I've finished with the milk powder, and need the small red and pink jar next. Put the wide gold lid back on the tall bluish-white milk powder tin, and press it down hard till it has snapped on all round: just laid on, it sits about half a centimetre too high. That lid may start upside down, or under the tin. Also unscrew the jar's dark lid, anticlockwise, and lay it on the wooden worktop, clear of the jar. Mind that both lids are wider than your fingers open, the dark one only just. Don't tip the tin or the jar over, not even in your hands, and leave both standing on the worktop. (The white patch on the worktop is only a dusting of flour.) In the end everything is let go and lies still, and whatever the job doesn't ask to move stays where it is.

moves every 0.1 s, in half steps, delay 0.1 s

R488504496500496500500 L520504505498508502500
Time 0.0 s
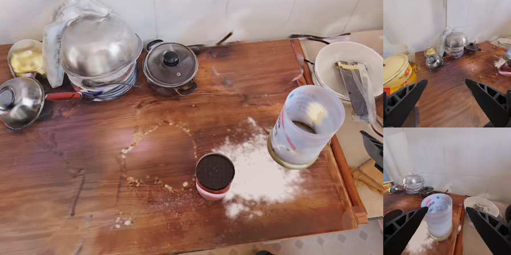C560 R587634326453528584588503548083e572655222 L390632300524558578596497472083e398624182

R476508495500492500500 L541508510495518503500
R461514491502486500500 L571516514493530507500
R451518487502484500500e514488458 L591522517490538511500e459448519
R440516484500480502500e521484448 L608524521488546513500e447434535
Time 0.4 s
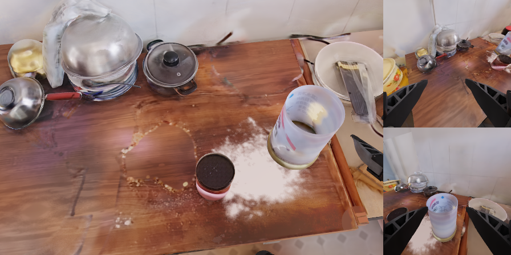C560 R582635325449527581585502553083e571656222 L398634302531560573592499461083e395622183

R431522476498476500500 L614528522488548513500
R422512477502472500500 L618528520488550511500
R416504478502470502500e520486474 L616526522488550511500
R416502478502472500500e532480472 L612526523488548513500
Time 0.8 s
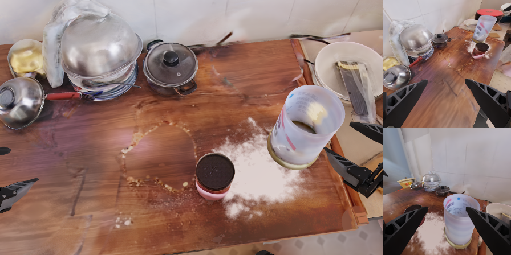C560 R566637321434525570573502568083e573653214 L425639308550570551570502428083e383604198

R417508474500472498500 L610526523488548514500
R417510474502470500500 L606528523491550519500
R416512476502470500500e527484492 L602532522493552521500
R432536483502476502500e528482484 L594530519498552526500
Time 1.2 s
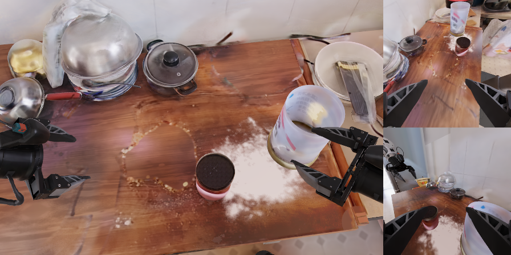C560 R549638316420524556557501582083e577651211 L449644313556579525538503407083e381576226

R446564482500480500500 L586522522504552529500
R463580487498488502500 L584520520506552527500e571458613
R475582492498492502500 L582520519508552527500e579470604
R479586493498494502500e512490489 L584522520508552527500
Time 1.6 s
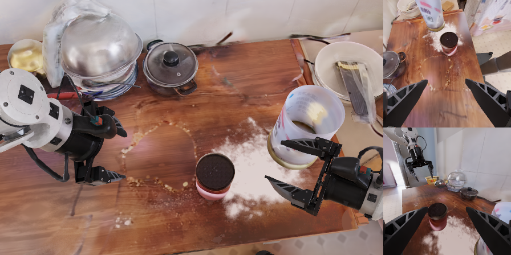C560 R539651314414523546547499588083e579649209 L468649317545589508498510401083e395561253

R477584493498492500500e519488493 L584520522508552529500
R477590489496492499500 L584518522506552529500
R479586491498492500500 L586518522506550527500
R478578495498494502500 L583518526508550527500
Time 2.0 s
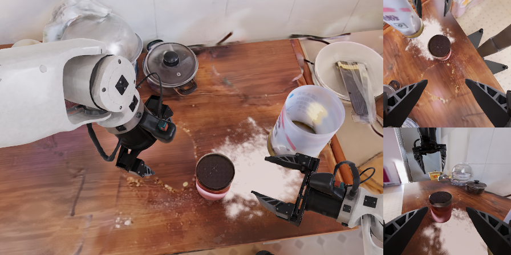C560 R535668312412523541542499591083e580649208 L486653321525597499458510410083e418556271

R478570497500494502500 L584518524508552527500
R473554502e504502517 L583518526509550525500
R468538510e506502517 L580518523509546525500
R468524510 L546528516504526515500
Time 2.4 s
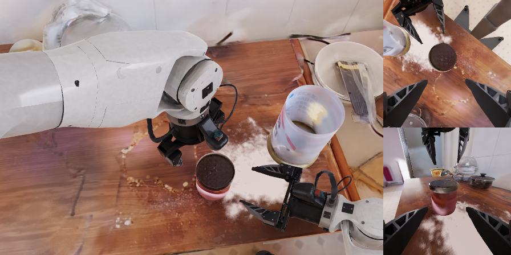C560 R530681312410522538539499592083e579650211 L503657325504600499426503433083e442557280

R472516510 L517540508501508504500
R485506506 L497528504
R496502501 L502510498
hold
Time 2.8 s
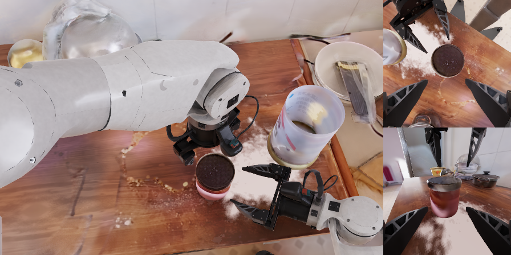C560 R526683313410522538539500592083e578651213 L507662326500600500420500439083e451561282

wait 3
R479506503
R459512504
R453508506
R456502512
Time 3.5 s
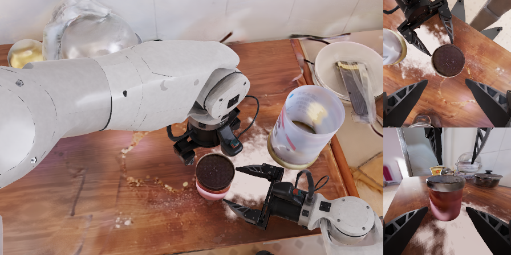C560 R521685314410523538539499592083e576652213 L507663326500600500420500439083e451561282

R464498513
R470498510
R475500509
R475500509
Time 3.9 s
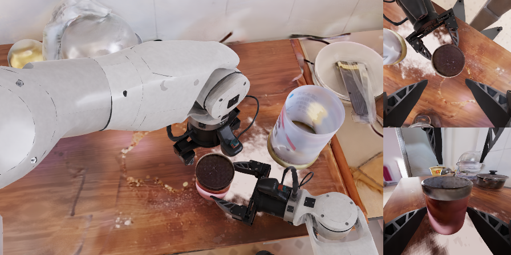C560 R514686317410522538539499592083e574654215 L507663326500600500420500439083e451561282

R485500504
R494500501
hold
hold
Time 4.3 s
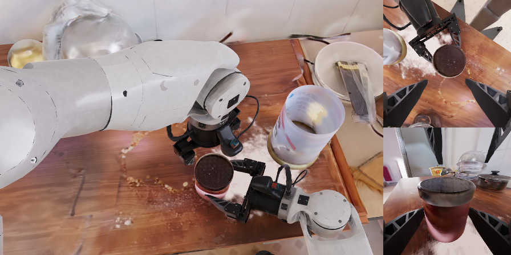C560 R512686317410522538539499592083e572654216 L507663326500600500420500439083e451561282

R500500500498498500460 L499514496
R500500500498498500460 L499528490
R500500500500500500460 L500542482
R500500500500500500460 L500546482
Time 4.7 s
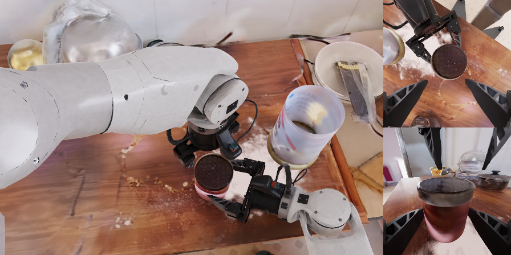C560 R512686318410522538538500592081e573654217 L507666326500600501421501439083e452563283

R500500498500500500460 L500538486
L501528492
L505514491
L510504487
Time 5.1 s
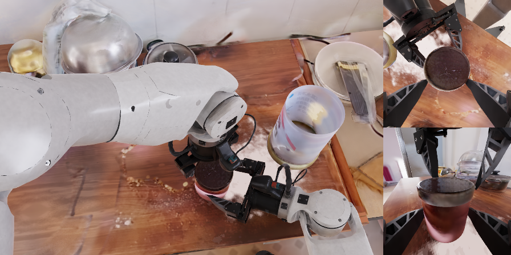C560 R512686318410522538539500592081e573654216 L508673323500600500421500439083e452566284

L510500485
L512498486
L507496491
L507496491
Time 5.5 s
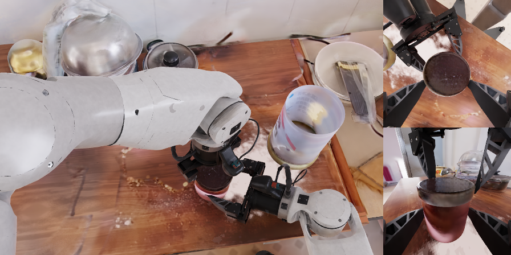C560 R512686317410522538539500592081e573654216 L509674321500600500421500439083e453566284

L507496495
L507498495
L505498497
L505496497
L505496497
L505498497
L505498497
L504498499
L502498498
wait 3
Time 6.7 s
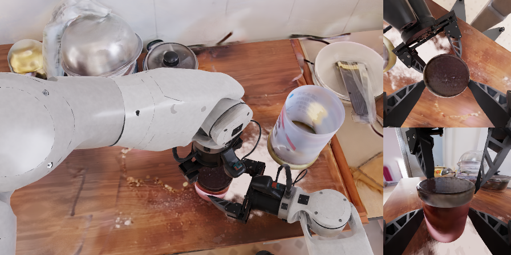C560 R512685317410522538539500592081e573654216 L510674321500600500421500439083e453566284

hold
L500500500500500500460
L500500500500500500460
L500500500500500500460
L500500500500500500460
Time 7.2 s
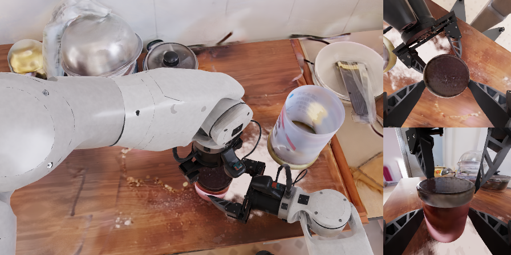C560 R512685317410522538539500592081e573654216 L510674321500600500421500439082e453566284

L500500500500500500460
L498500500500488500490
L496500499500476500490
L494500497500456500490
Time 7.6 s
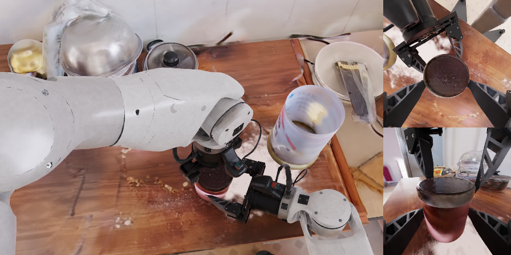C560 R512685317410522538539500592081e573654216 L510673320500600500423500437082e453566284

L492500497500440500490
L493500495500434500490
L493500495500434500490
L493500493500434500490
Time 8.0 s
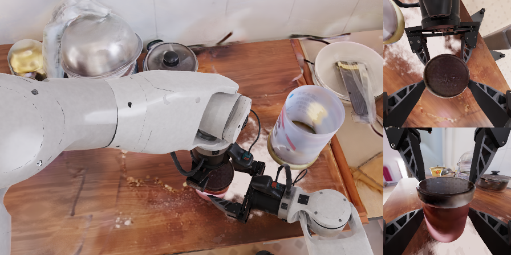C560 R512685318410522538539500592081e573654216 L508673319500600500460500409082e450568285

L495500493502434500490
L497500492502434500490e485516504
L497500492500434500490e500500500
L497500492500438502490
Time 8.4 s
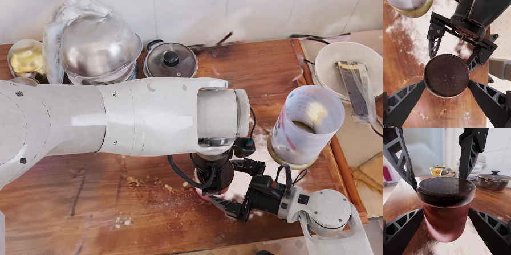C560 R512685318410522538539500592081e573654216 L508673317501600500510500400082e447571286

L499498492500438502490
L501496492500434502490e530466490
L501496492500430502490e547448482
L503496492502426502490e553448479
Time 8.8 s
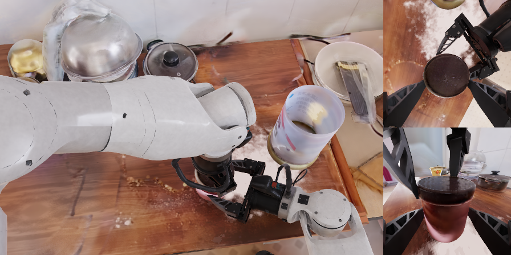C560 R512685318410522538539500592081e573654216 L509673315501600499552499415082e450567284

L505496493502424502490e545462482
L503498494500438502490
L503500496500456502490
L500502500500478502490
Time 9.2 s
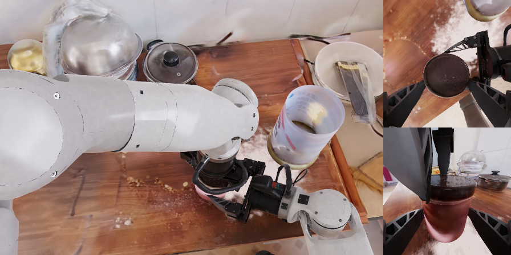C560 R512685317410522538539500592081e573654216 L510672313500600500586500449082e457561282

hold
hold
hold
hold
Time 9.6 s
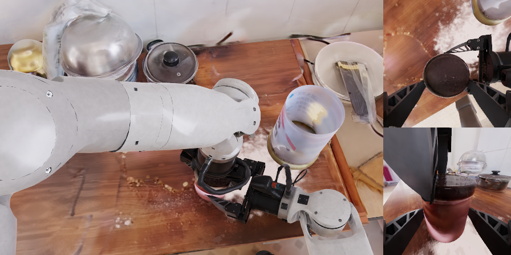C560 R512685317410522538539500592081e573654216 L510672313499600500589500454081e455563283

R500500502500500500514
hold
hold
hold
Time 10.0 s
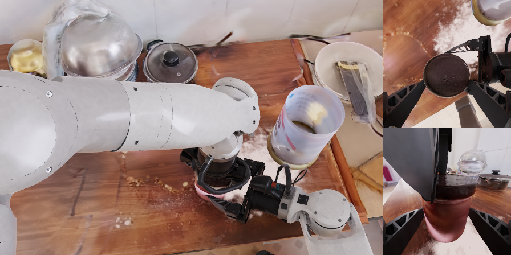C560 R512686317410523538539500592082e573654216 L510672314500600500589500454081e455563283

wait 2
R513498496
R526496489
R547496480 L498492500
R562496474 L498484500e477508505
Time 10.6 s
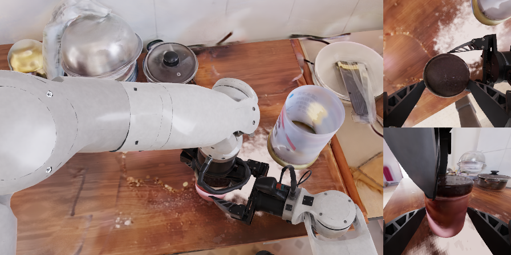C560 R515685316410522537538500592083e574653215 L510672314500600500589500454081e454563283

R562498476 L502476498e475506503
R551500481 L502474498
R528500490 L494470513500518498490e476502501
R511502495 L484468530500532498490e482490498
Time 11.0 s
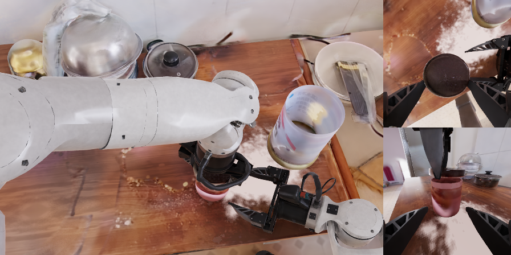C560 R525684312410522537538500592083e578651212 L509667314500600500588500452081e449566284

L466464556500546500490
L458464573500558500490
L457480575498560498490
L439480591502578502490e541456483
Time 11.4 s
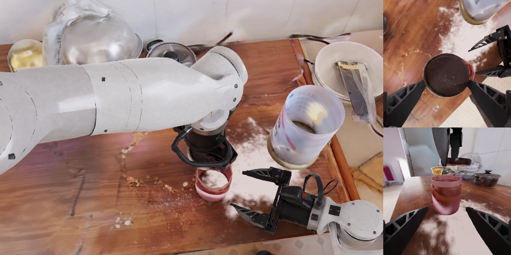C560 R526685311410523537538500592083e578651211 L505663323502600500569499428081e447565284

L422520596499584506490e536498499
L415560591497588510490e541532510
L410596579494584513490e542566520
L415622563494576515490e537594525
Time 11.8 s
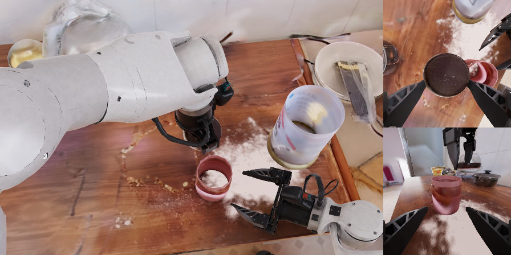C560 R526685311410522538538500592083e578651211 L502665336506600504546501411081e452563283

L435612546494554511490e530596520
L469582532497528504490
L492550525502514500490
L499540510
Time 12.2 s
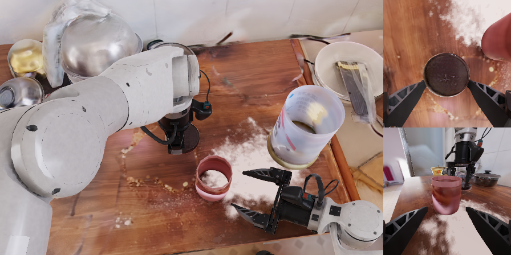C560 R526685311410522538538500592083e578650211 L489687346500600500506500400080e458580287

L503524505
L502516502
L502506502
hold
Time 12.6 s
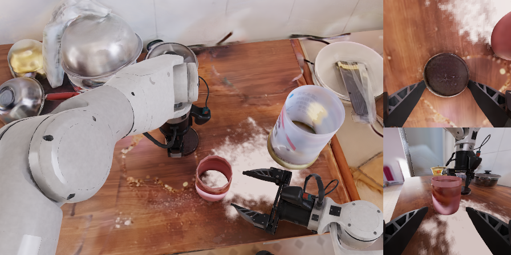C560 R526685311410522538538500592083e578650211 L489693347499600500504500400080e459586287

hold
hold
hold
R508480497 L500500500500500498514
R517460494
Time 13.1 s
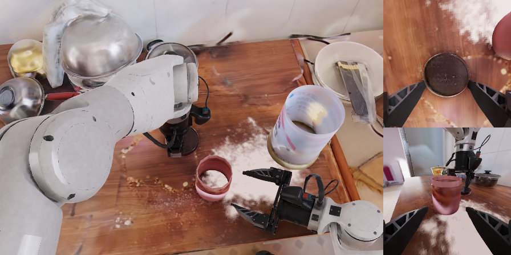C560 R526684311410522538538500592083e579650211 L489693347500600500504500400080e459586287

R518430498 L492482499
R514410502499498496500 L486464498
R513390506501498494500 L494436501503498496500
R513380508501498494500 L505422497503496490500
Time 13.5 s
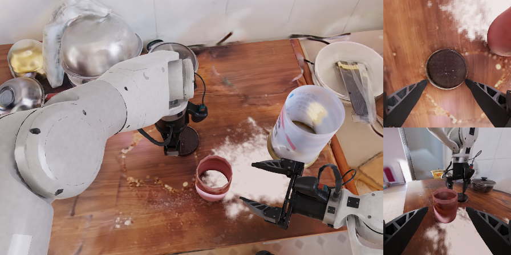C560 R530668311410524537538501592083e583647210 L487689347500600500505500400082e456581287

R517378510501498492500 L545422492505492478500
R520376515501498492500 L578430489506486471500
R548400531498494482500 L595434483507486467500
R576426547496490471500e599428588 L595432485507486465500
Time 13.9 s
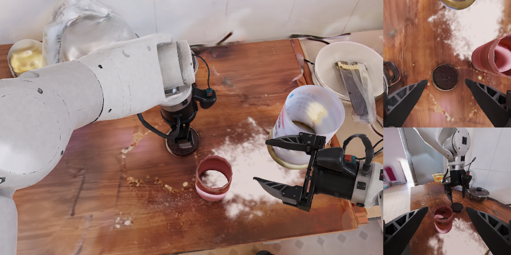C560 R534645313411530534536501593083e592642216 L498674345517598505513503401082e450570285

R600460564495490465500e604398593 L595434483507486465500
R610490568491490462500 L595434483509486467500
R612502568489490462500 L593434483507486467500
R610502568491490462500 L595432483507486465500
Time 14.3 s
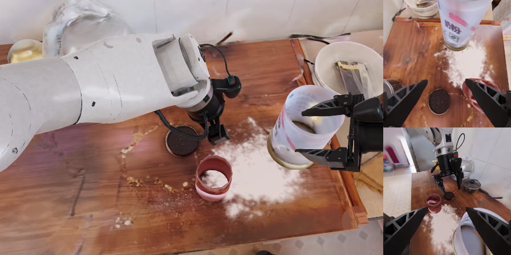C560 R554638325419554524527498596083e610624234 L518660343540591514525504403082e443565284

R612500570491490462500e533364585 L593432485509486465500
R612500568489490462500e501412597 L593434483507486467500
R614510564489492462500e489422591 L585446483506488471500
R608512567491492464500e482410590 L575456486506490475500
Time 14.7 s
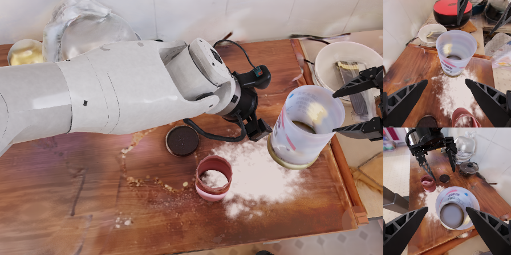C560 R572640336432572513518499598083e615604249 L537647340559577524536502407082e440565283

R578526547494494471500e487428563 L554488491502494484500
R554534532495498477500e490448541 L537516497501498494500
R536524519498500484500e495468522 L516516502e524500501
R515506508499500494500 L503502505e512490498
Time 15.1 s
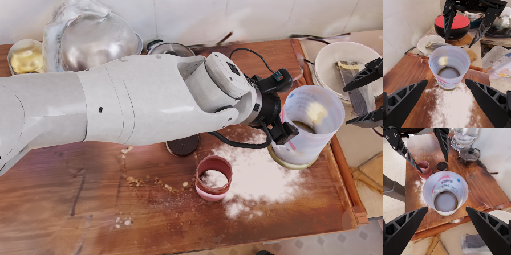C560 R582645342442581508515500599083e613596259 L548646338565571528539500408082e443568285

R501498504 L497494508
L499496506
L499496504
L499496504
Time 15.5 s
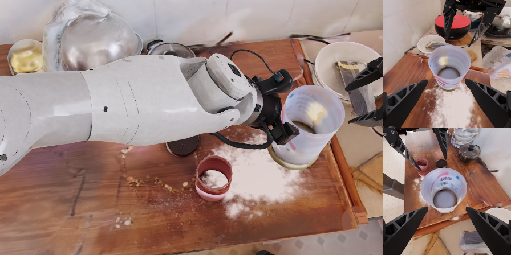C560 R583645343443582508515500599083e613595260 L548646339565571528540500408082e444567284

L500496502
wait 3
R498520498 L506520501
R495540495 L514538502
R489552488 L520556499
R486552488 L526554502
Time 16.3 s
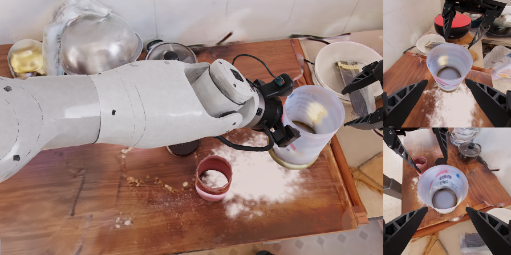C560 R582650343443582509515500599083e613596259 L550650339565571528540500408082e447569285

R481534489 L524536503e540508501
R481516491 L520516505e539492497
R484506496 L513502506
R487506494 L512502504
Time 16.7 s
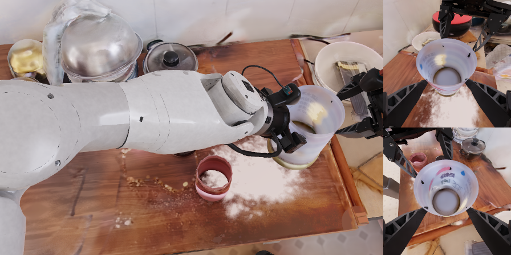C560 R578656342443582509515500599083e614596258 L555656339565571528540500408082e453572286

R491504495 L508502503
R491504493 L506502501
R491504493 L504502499
R491502493
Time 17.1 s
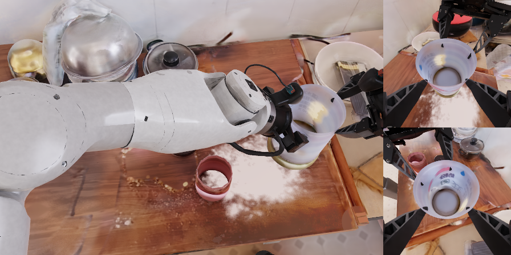C560 R578656342444582510516499599084e614596258 L555656340565571528540500408083e455572286

R489502492
R489504492
R491504493
R491502493
R491502493
R491504493
R491504493
R491502493
R491502493
R491502493498498502493 L504502499500500500494
R491502493498498502493 L504502499500500500494
R491504493498498502494 L504502499500500500494
R489504490 L502502500500500500504
R489502490
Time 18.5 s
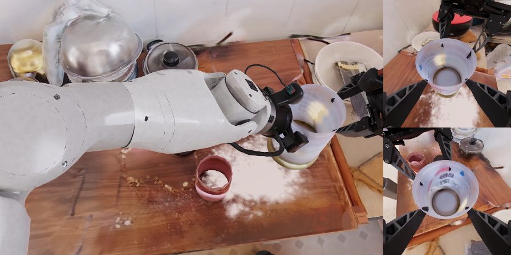C560 R578656343444582510517499599081e614596258 L555656340565571528540500408083e455572286

R489502490
R489494490498496502506 L504492501
R489484490 L504482501
R480470501 L495466509
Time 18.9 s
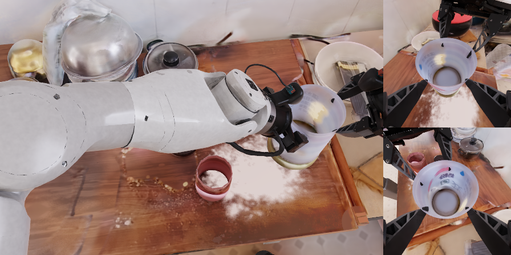C560 R578655342444582510517499599080e614596258 L555656339564572528540500408082e454571286

R470458514 L487450522
R444470541 L461462549
R426486556 L443480565e480490497
R414494567 L429490575e480496499
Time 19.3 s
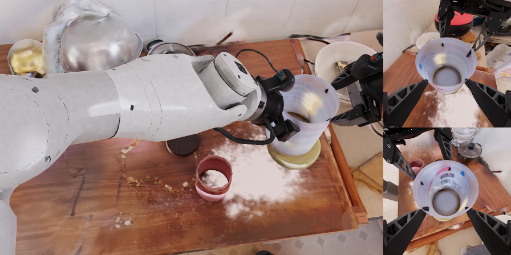C560 R572651347444583509516500599079e611597264 L548652344564572527539500408081e451569285

R416492567 L431486575
R414492567 L431486577
R416494567 L433490576
R423502562 L438500570
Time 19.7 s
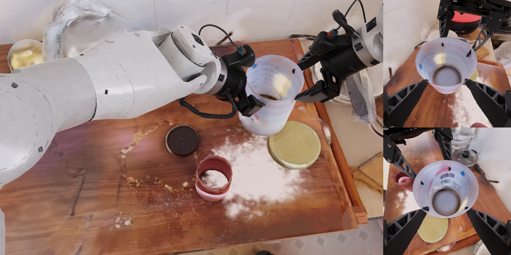C560 R558651360444583509516500599079e601600276 L534651357564572527539500408080e447569285

R428512555 L445508563
R455528530 L472524539
R481536509e487502508 L496534518
R493526495e500500500 L510520503
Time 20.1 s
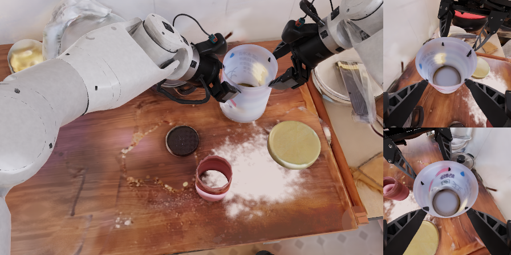C560 R546655371444582510516499599079e589601287 L522656368564572528540500408080e446576287

R493506495 L510498503e512498500
R492494499 L509488507e512492500
R490494499 L507488507
R490494499 L507488507
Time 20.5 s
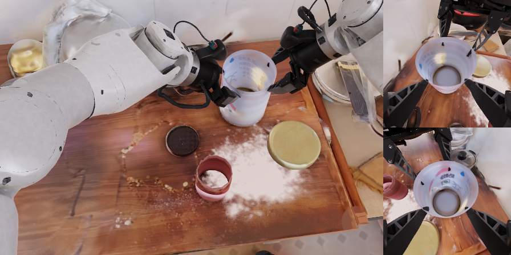C560 R546658371444582509516500599079e589601287 L522659368564572527540500408080e447577287

R490494499 L507488507
R490494499 L507488507
R490494499 L507488507
R490494499 L507488505
R490494499 L507488505
R490494497 L507488507
R490494497 L507488507
R490494499 L507488507
R490494499 L507488505
R490494499 L507488505
R490504497 L507498505
R490514497 L507508505
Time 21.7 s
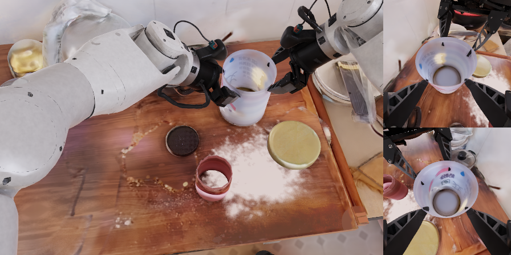C560 R546658371444582509516500599079e589601287 L522659368564572527540500408080e448577287

R490516497 L507510505
R490512497 L507506505
R490506499 L507500507
R490502497 L507496505e512498500
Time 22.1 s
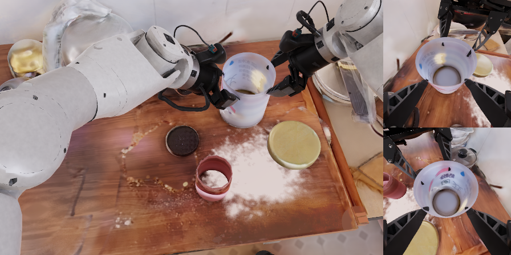C560 R546661371444582509516500599079e589602287 L522662368564572527540500408080e448579287

R488500496 L505496505e510496499
R487498494 L504496503
R487498494 L506496503
R487498494 L506496503
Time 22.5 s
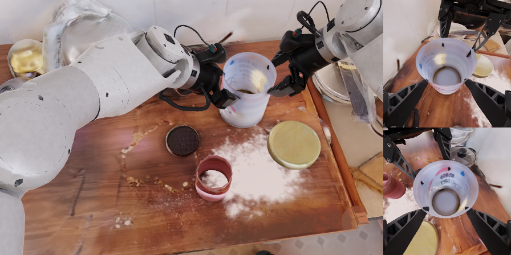C560 R546661371444582510516499599079e589602287 L523662368564572528540500408079e449579287

R489498494 L506496503
R489498494 L506496503
R489498494 L506496503
R489498494 L506496503
R489498494 L506496503
R489498494 L506496503
R489498494 L506496503
R495500495500498502514 L500498502502500498514
R501502496 L494500501
R512498500 L482494500
R526492504 L472490498
R525478506 L472476496
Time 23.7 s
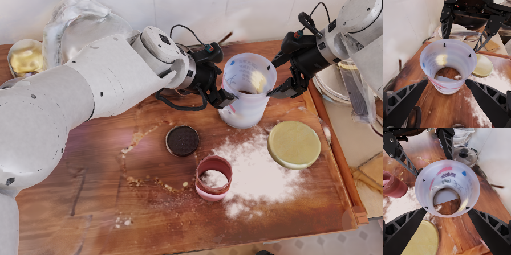C560 R547661370443582508515500599083e589602287 L520660368565570529540500408082e447577287

R523468507 L477466493e491460491
R537476495502502502500 L501450478497500504500e502442486
R551488483 L526444461497502508500
R563516464501502506500 L564466434495502509500
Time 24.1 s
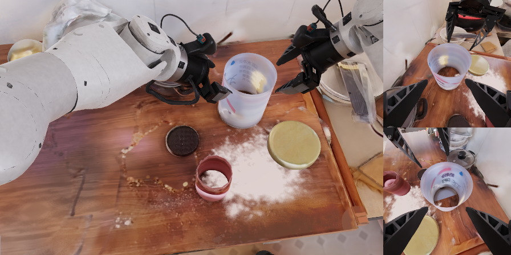C560 R553656369442581508515500599083e591600285 L518652366564572528540500409082e446569285

R563536450503500510500 L584494417494502511500
R572550443501502508500e554508447 L594508404492504513500
R570550443501502508500e545504450 L587504411492502513500
R573552441499500506500 L577530422494502511500
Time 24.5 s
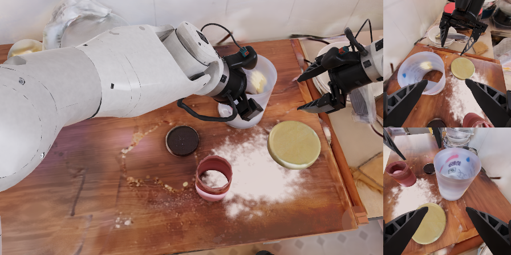C560 R566662360437577510514499599083e601602276 L534649350557578525540500409082e452561282

R573552441499502508500 L568560433497502510500e533532511
R570550445501502508500 L541598453495502505500e521564523
R572548445501502508500 L522618471
R550548456499502506500 L510612489497498504500
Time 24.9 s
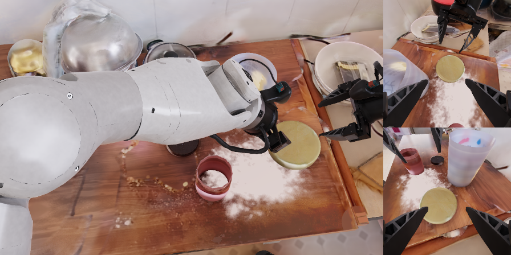C560 R577671349432573510514499599083e607604268 L546660340554581523539500408082e459565283

R537552469500504502500 L511598491
R512544486 L514570498
R503538492 L510554501
R496520499 L508526503
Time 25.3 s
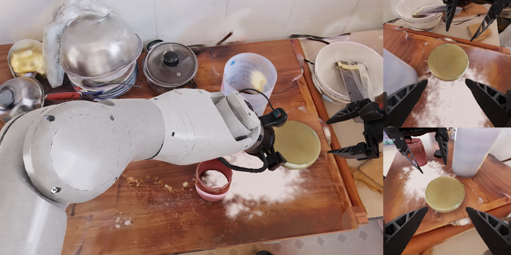C560 R584681343430571511514500599083e608606265 L548680338552582522540499408082e464578285

R502508500 L502510500
R506500501
R504500501
R504500501 L501502496
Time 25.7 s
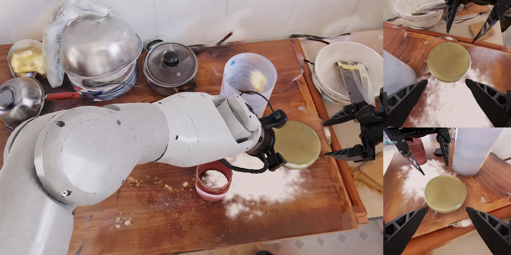C560 R583683342430571510514500599083e607607266 L549683339552582523540500409082e466581286

R504500501 L501502496
R504500501 L501502496
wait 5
R496516499 L504518501
R490532499 L510534503
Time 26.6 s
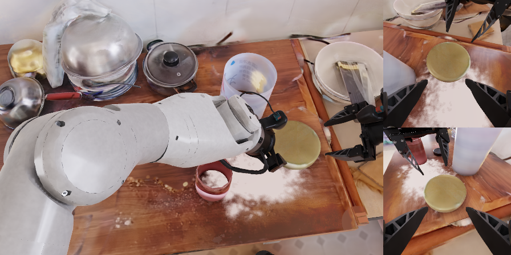C560 R584683343430571511515499599083e607608266 L549684338552582523540500408082e466582285

R480540495 L513538506
R479538493 L517534508
R481524493 L515520508
R481512493 L513508508
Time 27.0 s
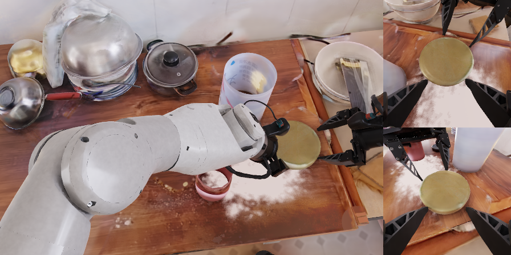C560 R581689343430571512516499599083e606610266 L552690338552582522540500408082e469588285

R482504496 L511500510
R489504494 L510502503
R489504494 L506502501
R487504494
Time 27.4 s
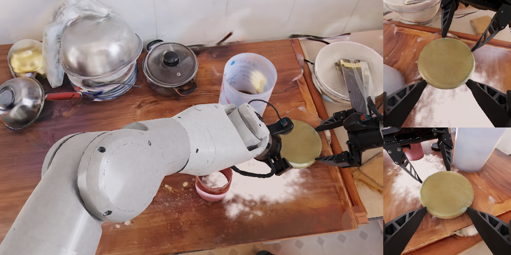C560 R580691342431571513517499599083e606610266 L554691339552582523540500408082e473590284

R487502494
R487502494
R487502494
R487502494
R487502494
R487502494
R487502494
R487502494
R487502494
R487502494
R487502494
R487502494498496502493 L502502498500500498494
R487502494498496502493 L502502498500500498494
R487502494498496502494 L502502498500500500495
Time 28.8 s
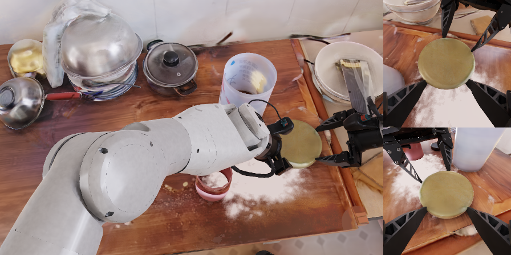C560 R580691342431571513517499599083e606610266 L554691340552582523540500408082e473590284

R487502492498496502495 L502502498500500500505
R487502492498496502495
R487502492498496502495
R487492492498496502505 L502490498
R487480492 L502478498
R486454496 L504452501
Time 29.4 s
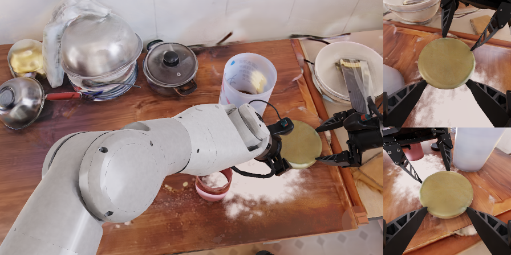C560 R580690342431571512517499599081e607610265 L554691339552582523540500408082e473589284

R488434500 L507428505
R488412500 L507406507
R488398498 L507392505
R490390501 L507386507e466438497
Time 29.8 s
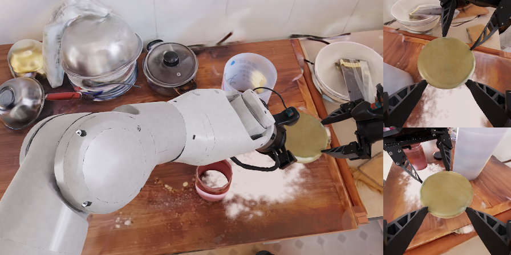C560 R579676342431572511517500599079e611603261 L554677338551583522540500408080e470578284

R488390500 L507386505e464446497
R482392502 L501386508
R477392503 L495386509
R446416513 L463410519
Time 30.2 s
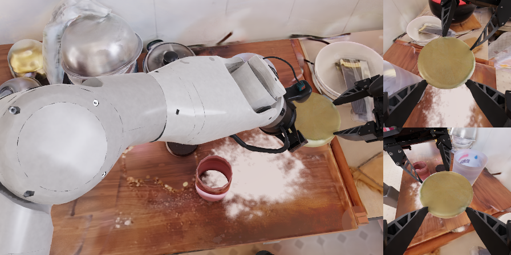C560 R579657342431571511517501599079e614597258 L553658339551583522540500408080e465567283

R418438521 L436432527e432466497
R402468525 L421464530e427484500
R404486523 L421482530
R421496517 L438492522
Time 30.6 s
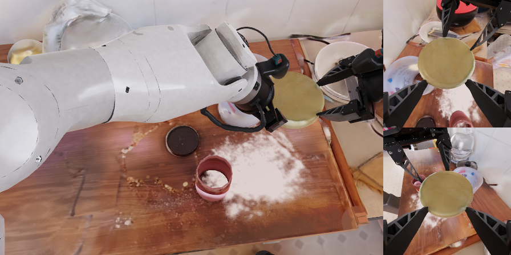C560 R566645346431571512517500599078e613596260 L541646343552583523540500408079e453560282

R438494512 L455492516
R463496503 L483490510
R482496498 L499490504
R490496497 L508490503
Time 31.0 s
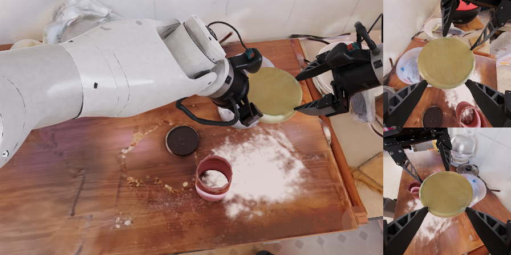C560 R555645349431571512517500599078e610597265 L530646346551583523540500409079e446559281

R490496497 L508490503
R490496497 L508490501
R490496497 L508490501
R490496497 L508490503
R490496497 L508490503
R490496497 L508490501
R490496497 L508490501
R490496497 L508490503
R490496497 L508492503
R490496497 L508492501
R484498514 L502492518
R478500529 L495494536
R469502552501498504500 L488496559
R464502568 L482496574502500498500
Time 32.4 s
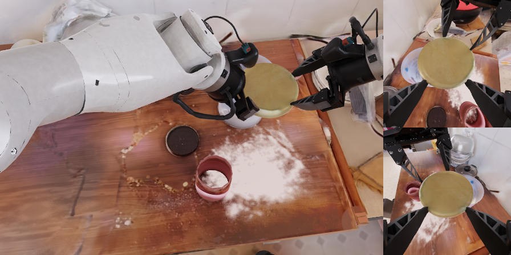C560 R554645353431571512516500599078e608598268 L528646349551583523540500408079e447560282

R464502572 L481496578
R466500568502498502500 L484496574504500499500
R474508545 L491504551
R481516524 L500512530
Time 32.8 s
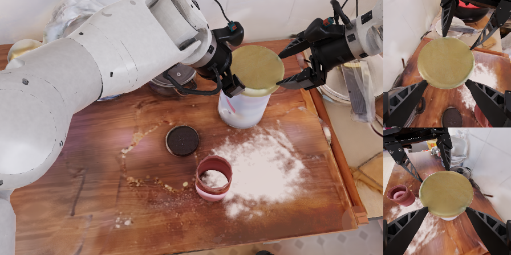C560 R548647368430570513516499599078e596600281 L522648365551583523540502408078e452568285

R489518509 L506514513
R490516501 L507510507
R490516497 L508510503
R488516496 L508510503
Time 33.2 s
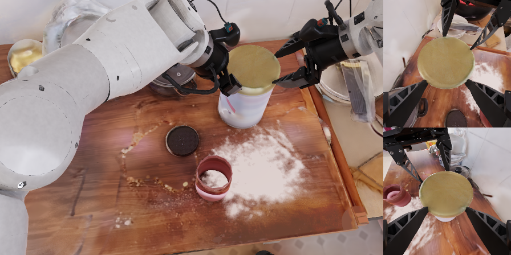C560 R548650371430570513517498599078e593601284 L522651367551583524540502408078e454572286

R488510496 L506504503
R488502496 L506496501
R488500496 L506496501
R488500496 L506494501
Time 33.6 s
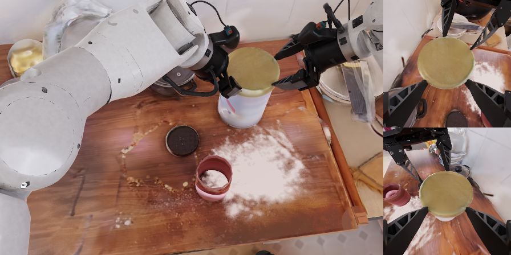C560 R548652371430570513517498599078e593601284 L522653367551583524540502408078e454574286

R488500496 L506494501
R488500496 L506494501
R488500496 L506494501
R488500496 L506494501
R488500496 L506494501
R488500496 L506494501
R488500496 L506494501
R488500496 L506494501
R488500496 L506494501
R488506496 L506500501
R488510496 L506504501
R488514496 L506508501
R488516496 L506510501
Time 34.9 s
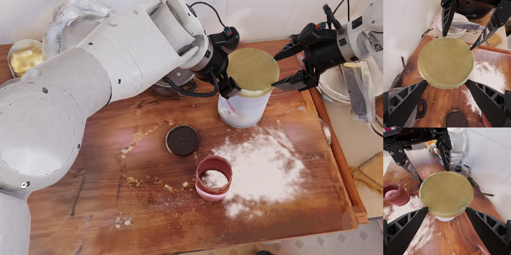C560 R548653371430570513517498599078e593602284 L522654368551583524540502408078e454574286

R489512494 L506510499
R489506494 L506508497
R487504494 L506508497
R487504492 L506508497
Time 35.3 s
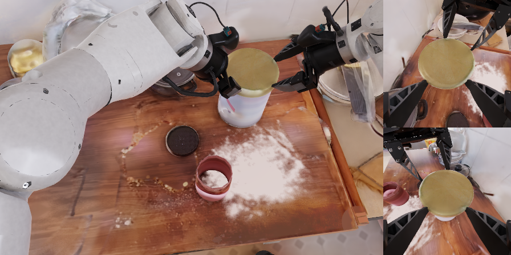C560 R548654371430570514517498599078e592602284 L522654368551582525540502408078e454574286

R487504492 L507508495
R487504492 L507508495
R487504492 L505508495
R487504492 L505508495
R487504492 L507508495
R487504492 L507508495
R487504492 L505508495
R487504492 L505508495
R487504492 L507508495
R487504492 L507510495
R487502492 L505512495
R487500492 L505514495
R487500492 L507516495
R487500492 L505516495
R487500492 L505516495
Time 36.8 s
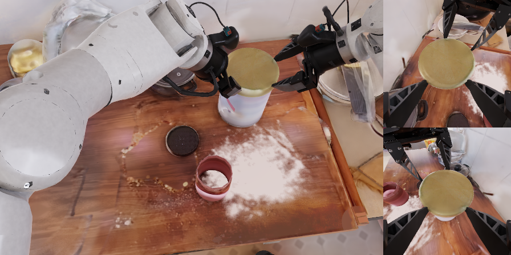C560 R548654371430570514518498598078e593602284 L522654369552582525540503408078e454575286

R500500500500500500500 L500500500500500500500
L500500500
L502492500
L502492500
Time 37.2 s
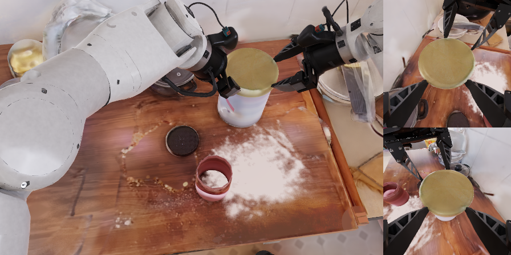C560 R548654371430570513517498599077e593602284 L522654368551582525540503408078e453574286

L502492500
R498500500500500500514 L502494500
L502494502
R500500500500500500496 L502494502
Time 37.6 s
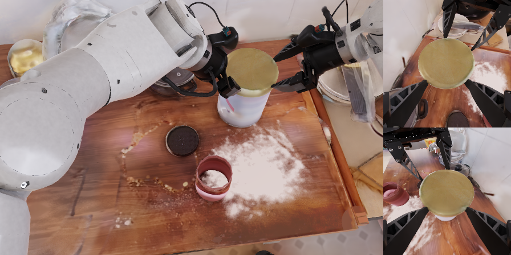C560 R548654371430570513517498599079e593602284 L522654368551582525540503408077e453574286

R502500500500500500494 L502494502
L502494502
L502494502
L502496502
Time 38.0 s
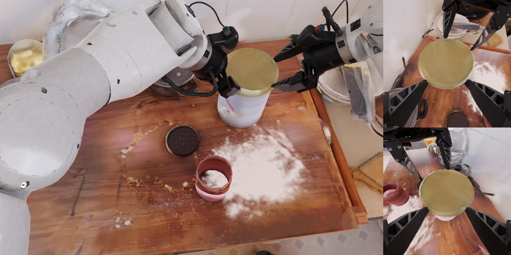C560 R548654371430570513517498599077e593602284 L522653368551582525540503408077e453574286

L502496502
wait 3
R498500500500500500506 L498488500500500500514
R498500500500500500506 L494478497498500498506
L502476500
L512482504494500499500
L525492509
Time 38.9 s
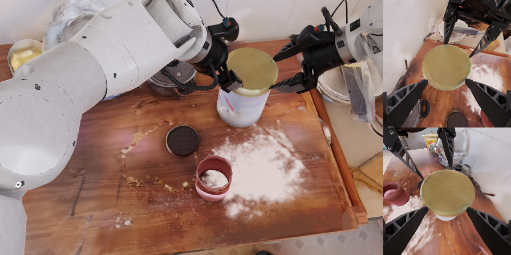C560 R547654371430570513517498599082e593602284 L523648369553581524540501408082e454573286

L528504518
L514520512
L501524506
L492526501
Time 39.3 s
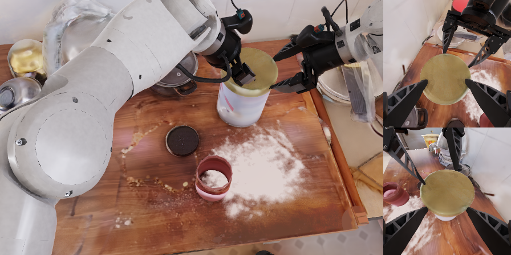C560 R547654371430570513517498599082e593602284 L529647371554581523540500408082e461578286

Re502488500 L493526493
Re502486502 L491526493
R504498501 L491522491
R502496502 L495518493
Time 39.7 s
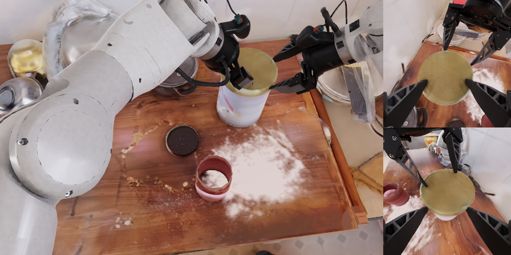C560 R547654371430570513517498599082e593601284 L528650371553581523540500408082e461579286

L493518495
L493518495
L493516493
L493516493
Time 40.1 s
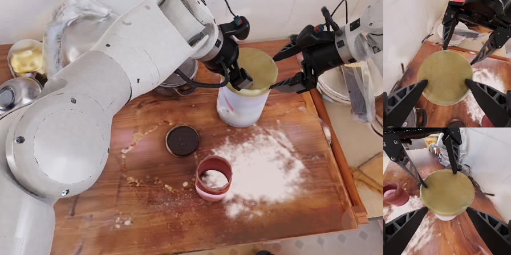C560 R547654371430570513517498599082e593601284 L528650371554581523540500408082e460579286

L493516493
L495516493
L495516493
L495516493
L495516495
L495516495
L495516495
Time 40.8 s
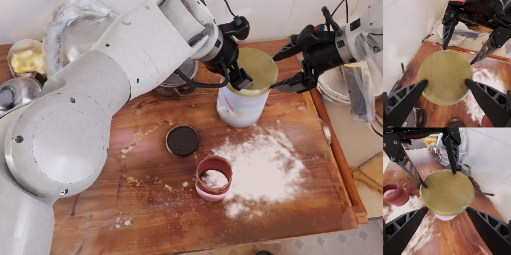C560 R547654371430570513517498599082e593600284 L528650371554581523540500408082e460578286

L495516493
L495516493
L495516495
L495516495
L493518493
L493520493
L493522491
L493524491
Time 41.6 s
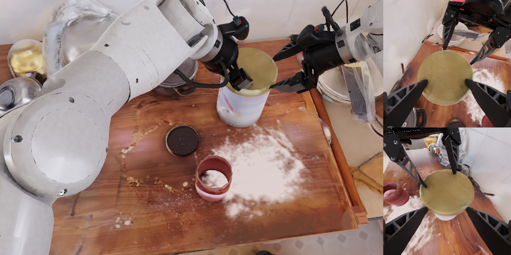C560 R547654371430570513517498599082e593600284 L528650371554581524540500408082e460578286

L493524491
L493524491
L493522491
L493522491
L493524491
L493524491
L493522491
L493524491
L493524491
L493524491
L493524491
L493522491
L493522491
L491526491
L491528491
L491530489
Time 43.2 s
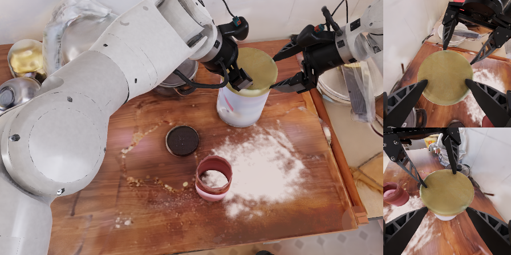C560 R547654371430570513517498599082e593600284 L528650371555580524540500408082e459578286

L489532488
L489530488497502506500
L489530488497502506500
L489530488497500506500
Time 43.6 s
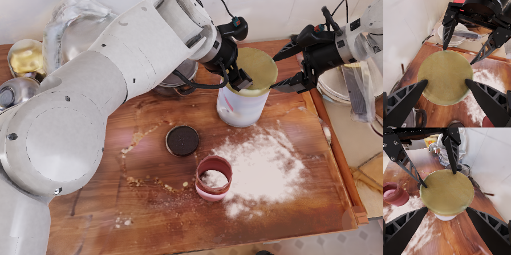C560 R547654371430570513517498599082e593600284 L528650371555580524540500408083e459578286

L489530488497500508500
L489530488497500508500
L489530488497500508500
L489532488497500508500
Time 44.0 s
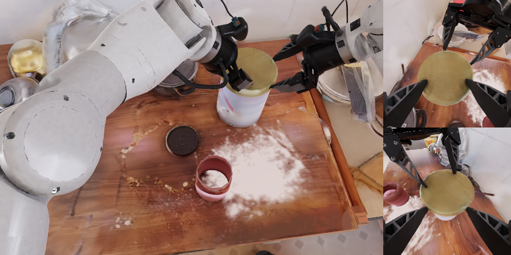C560 R547654371430570513517498599082e593600284 L528650371555580524540500408083e458578286

L489532488495500505500
L489530488495500505500
L489530488495500505500
L489532488495500505500
L489532488495500505500
L489530488495500505500
R508494501 L493520491495500505500
R516490502 L495508493495500505500
R524478501 L491486495497502506500
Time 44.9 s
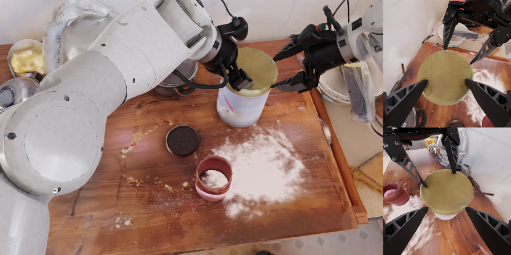C560 R549653371430570513517498599082e593600284 L528650371555580524540500408083e458577286

R526470500 L486466496
R534456503 L461450489
R540448501 L439450477
R540446503 L437456471
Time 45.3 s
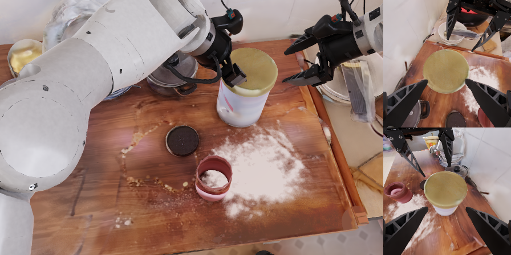C560 R555646371430570513517499599082e593597285 L521643369553582523540500408083e454571285

R536450503 L448462467
R526462502 L459470476
R518472502 L470476484
R508486501 L485490490
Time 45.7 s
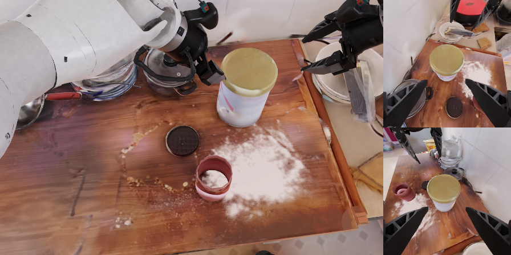C560 R562637371430570513517498598082e593593285 L511636364553582523540500408083e443561282

R502494500 L494496497
hold
hold
hold
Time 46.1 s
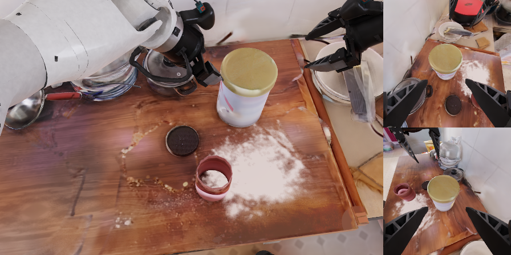C560 R562636371430570514517498598082e593592285 L510635363553582522539499408083e441559281

hold
hold
hold
hold
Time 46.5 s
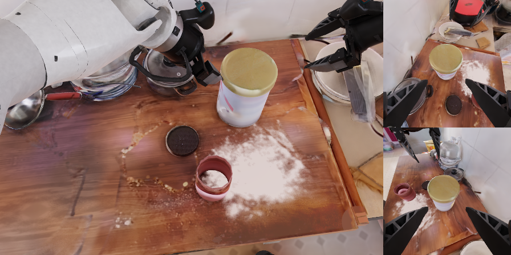C560 R562636371430570513517498599082e593592285 L510635363553582522539500408083e441559281

hold
hold
hold
hold
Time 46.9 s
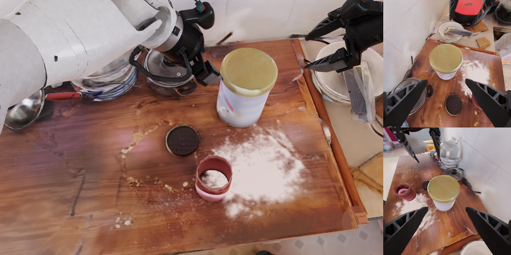C560 R562636371430570513517498599082e593592285 L510635363553582523539500408083e441559281

hold
hold
hold
hold
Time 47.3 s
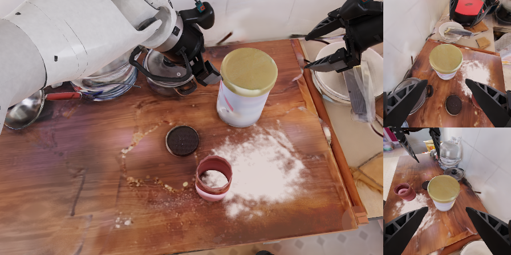C560 R562636371430570513517498599082e593592285 L510635363553582523539500408083e441559281

done
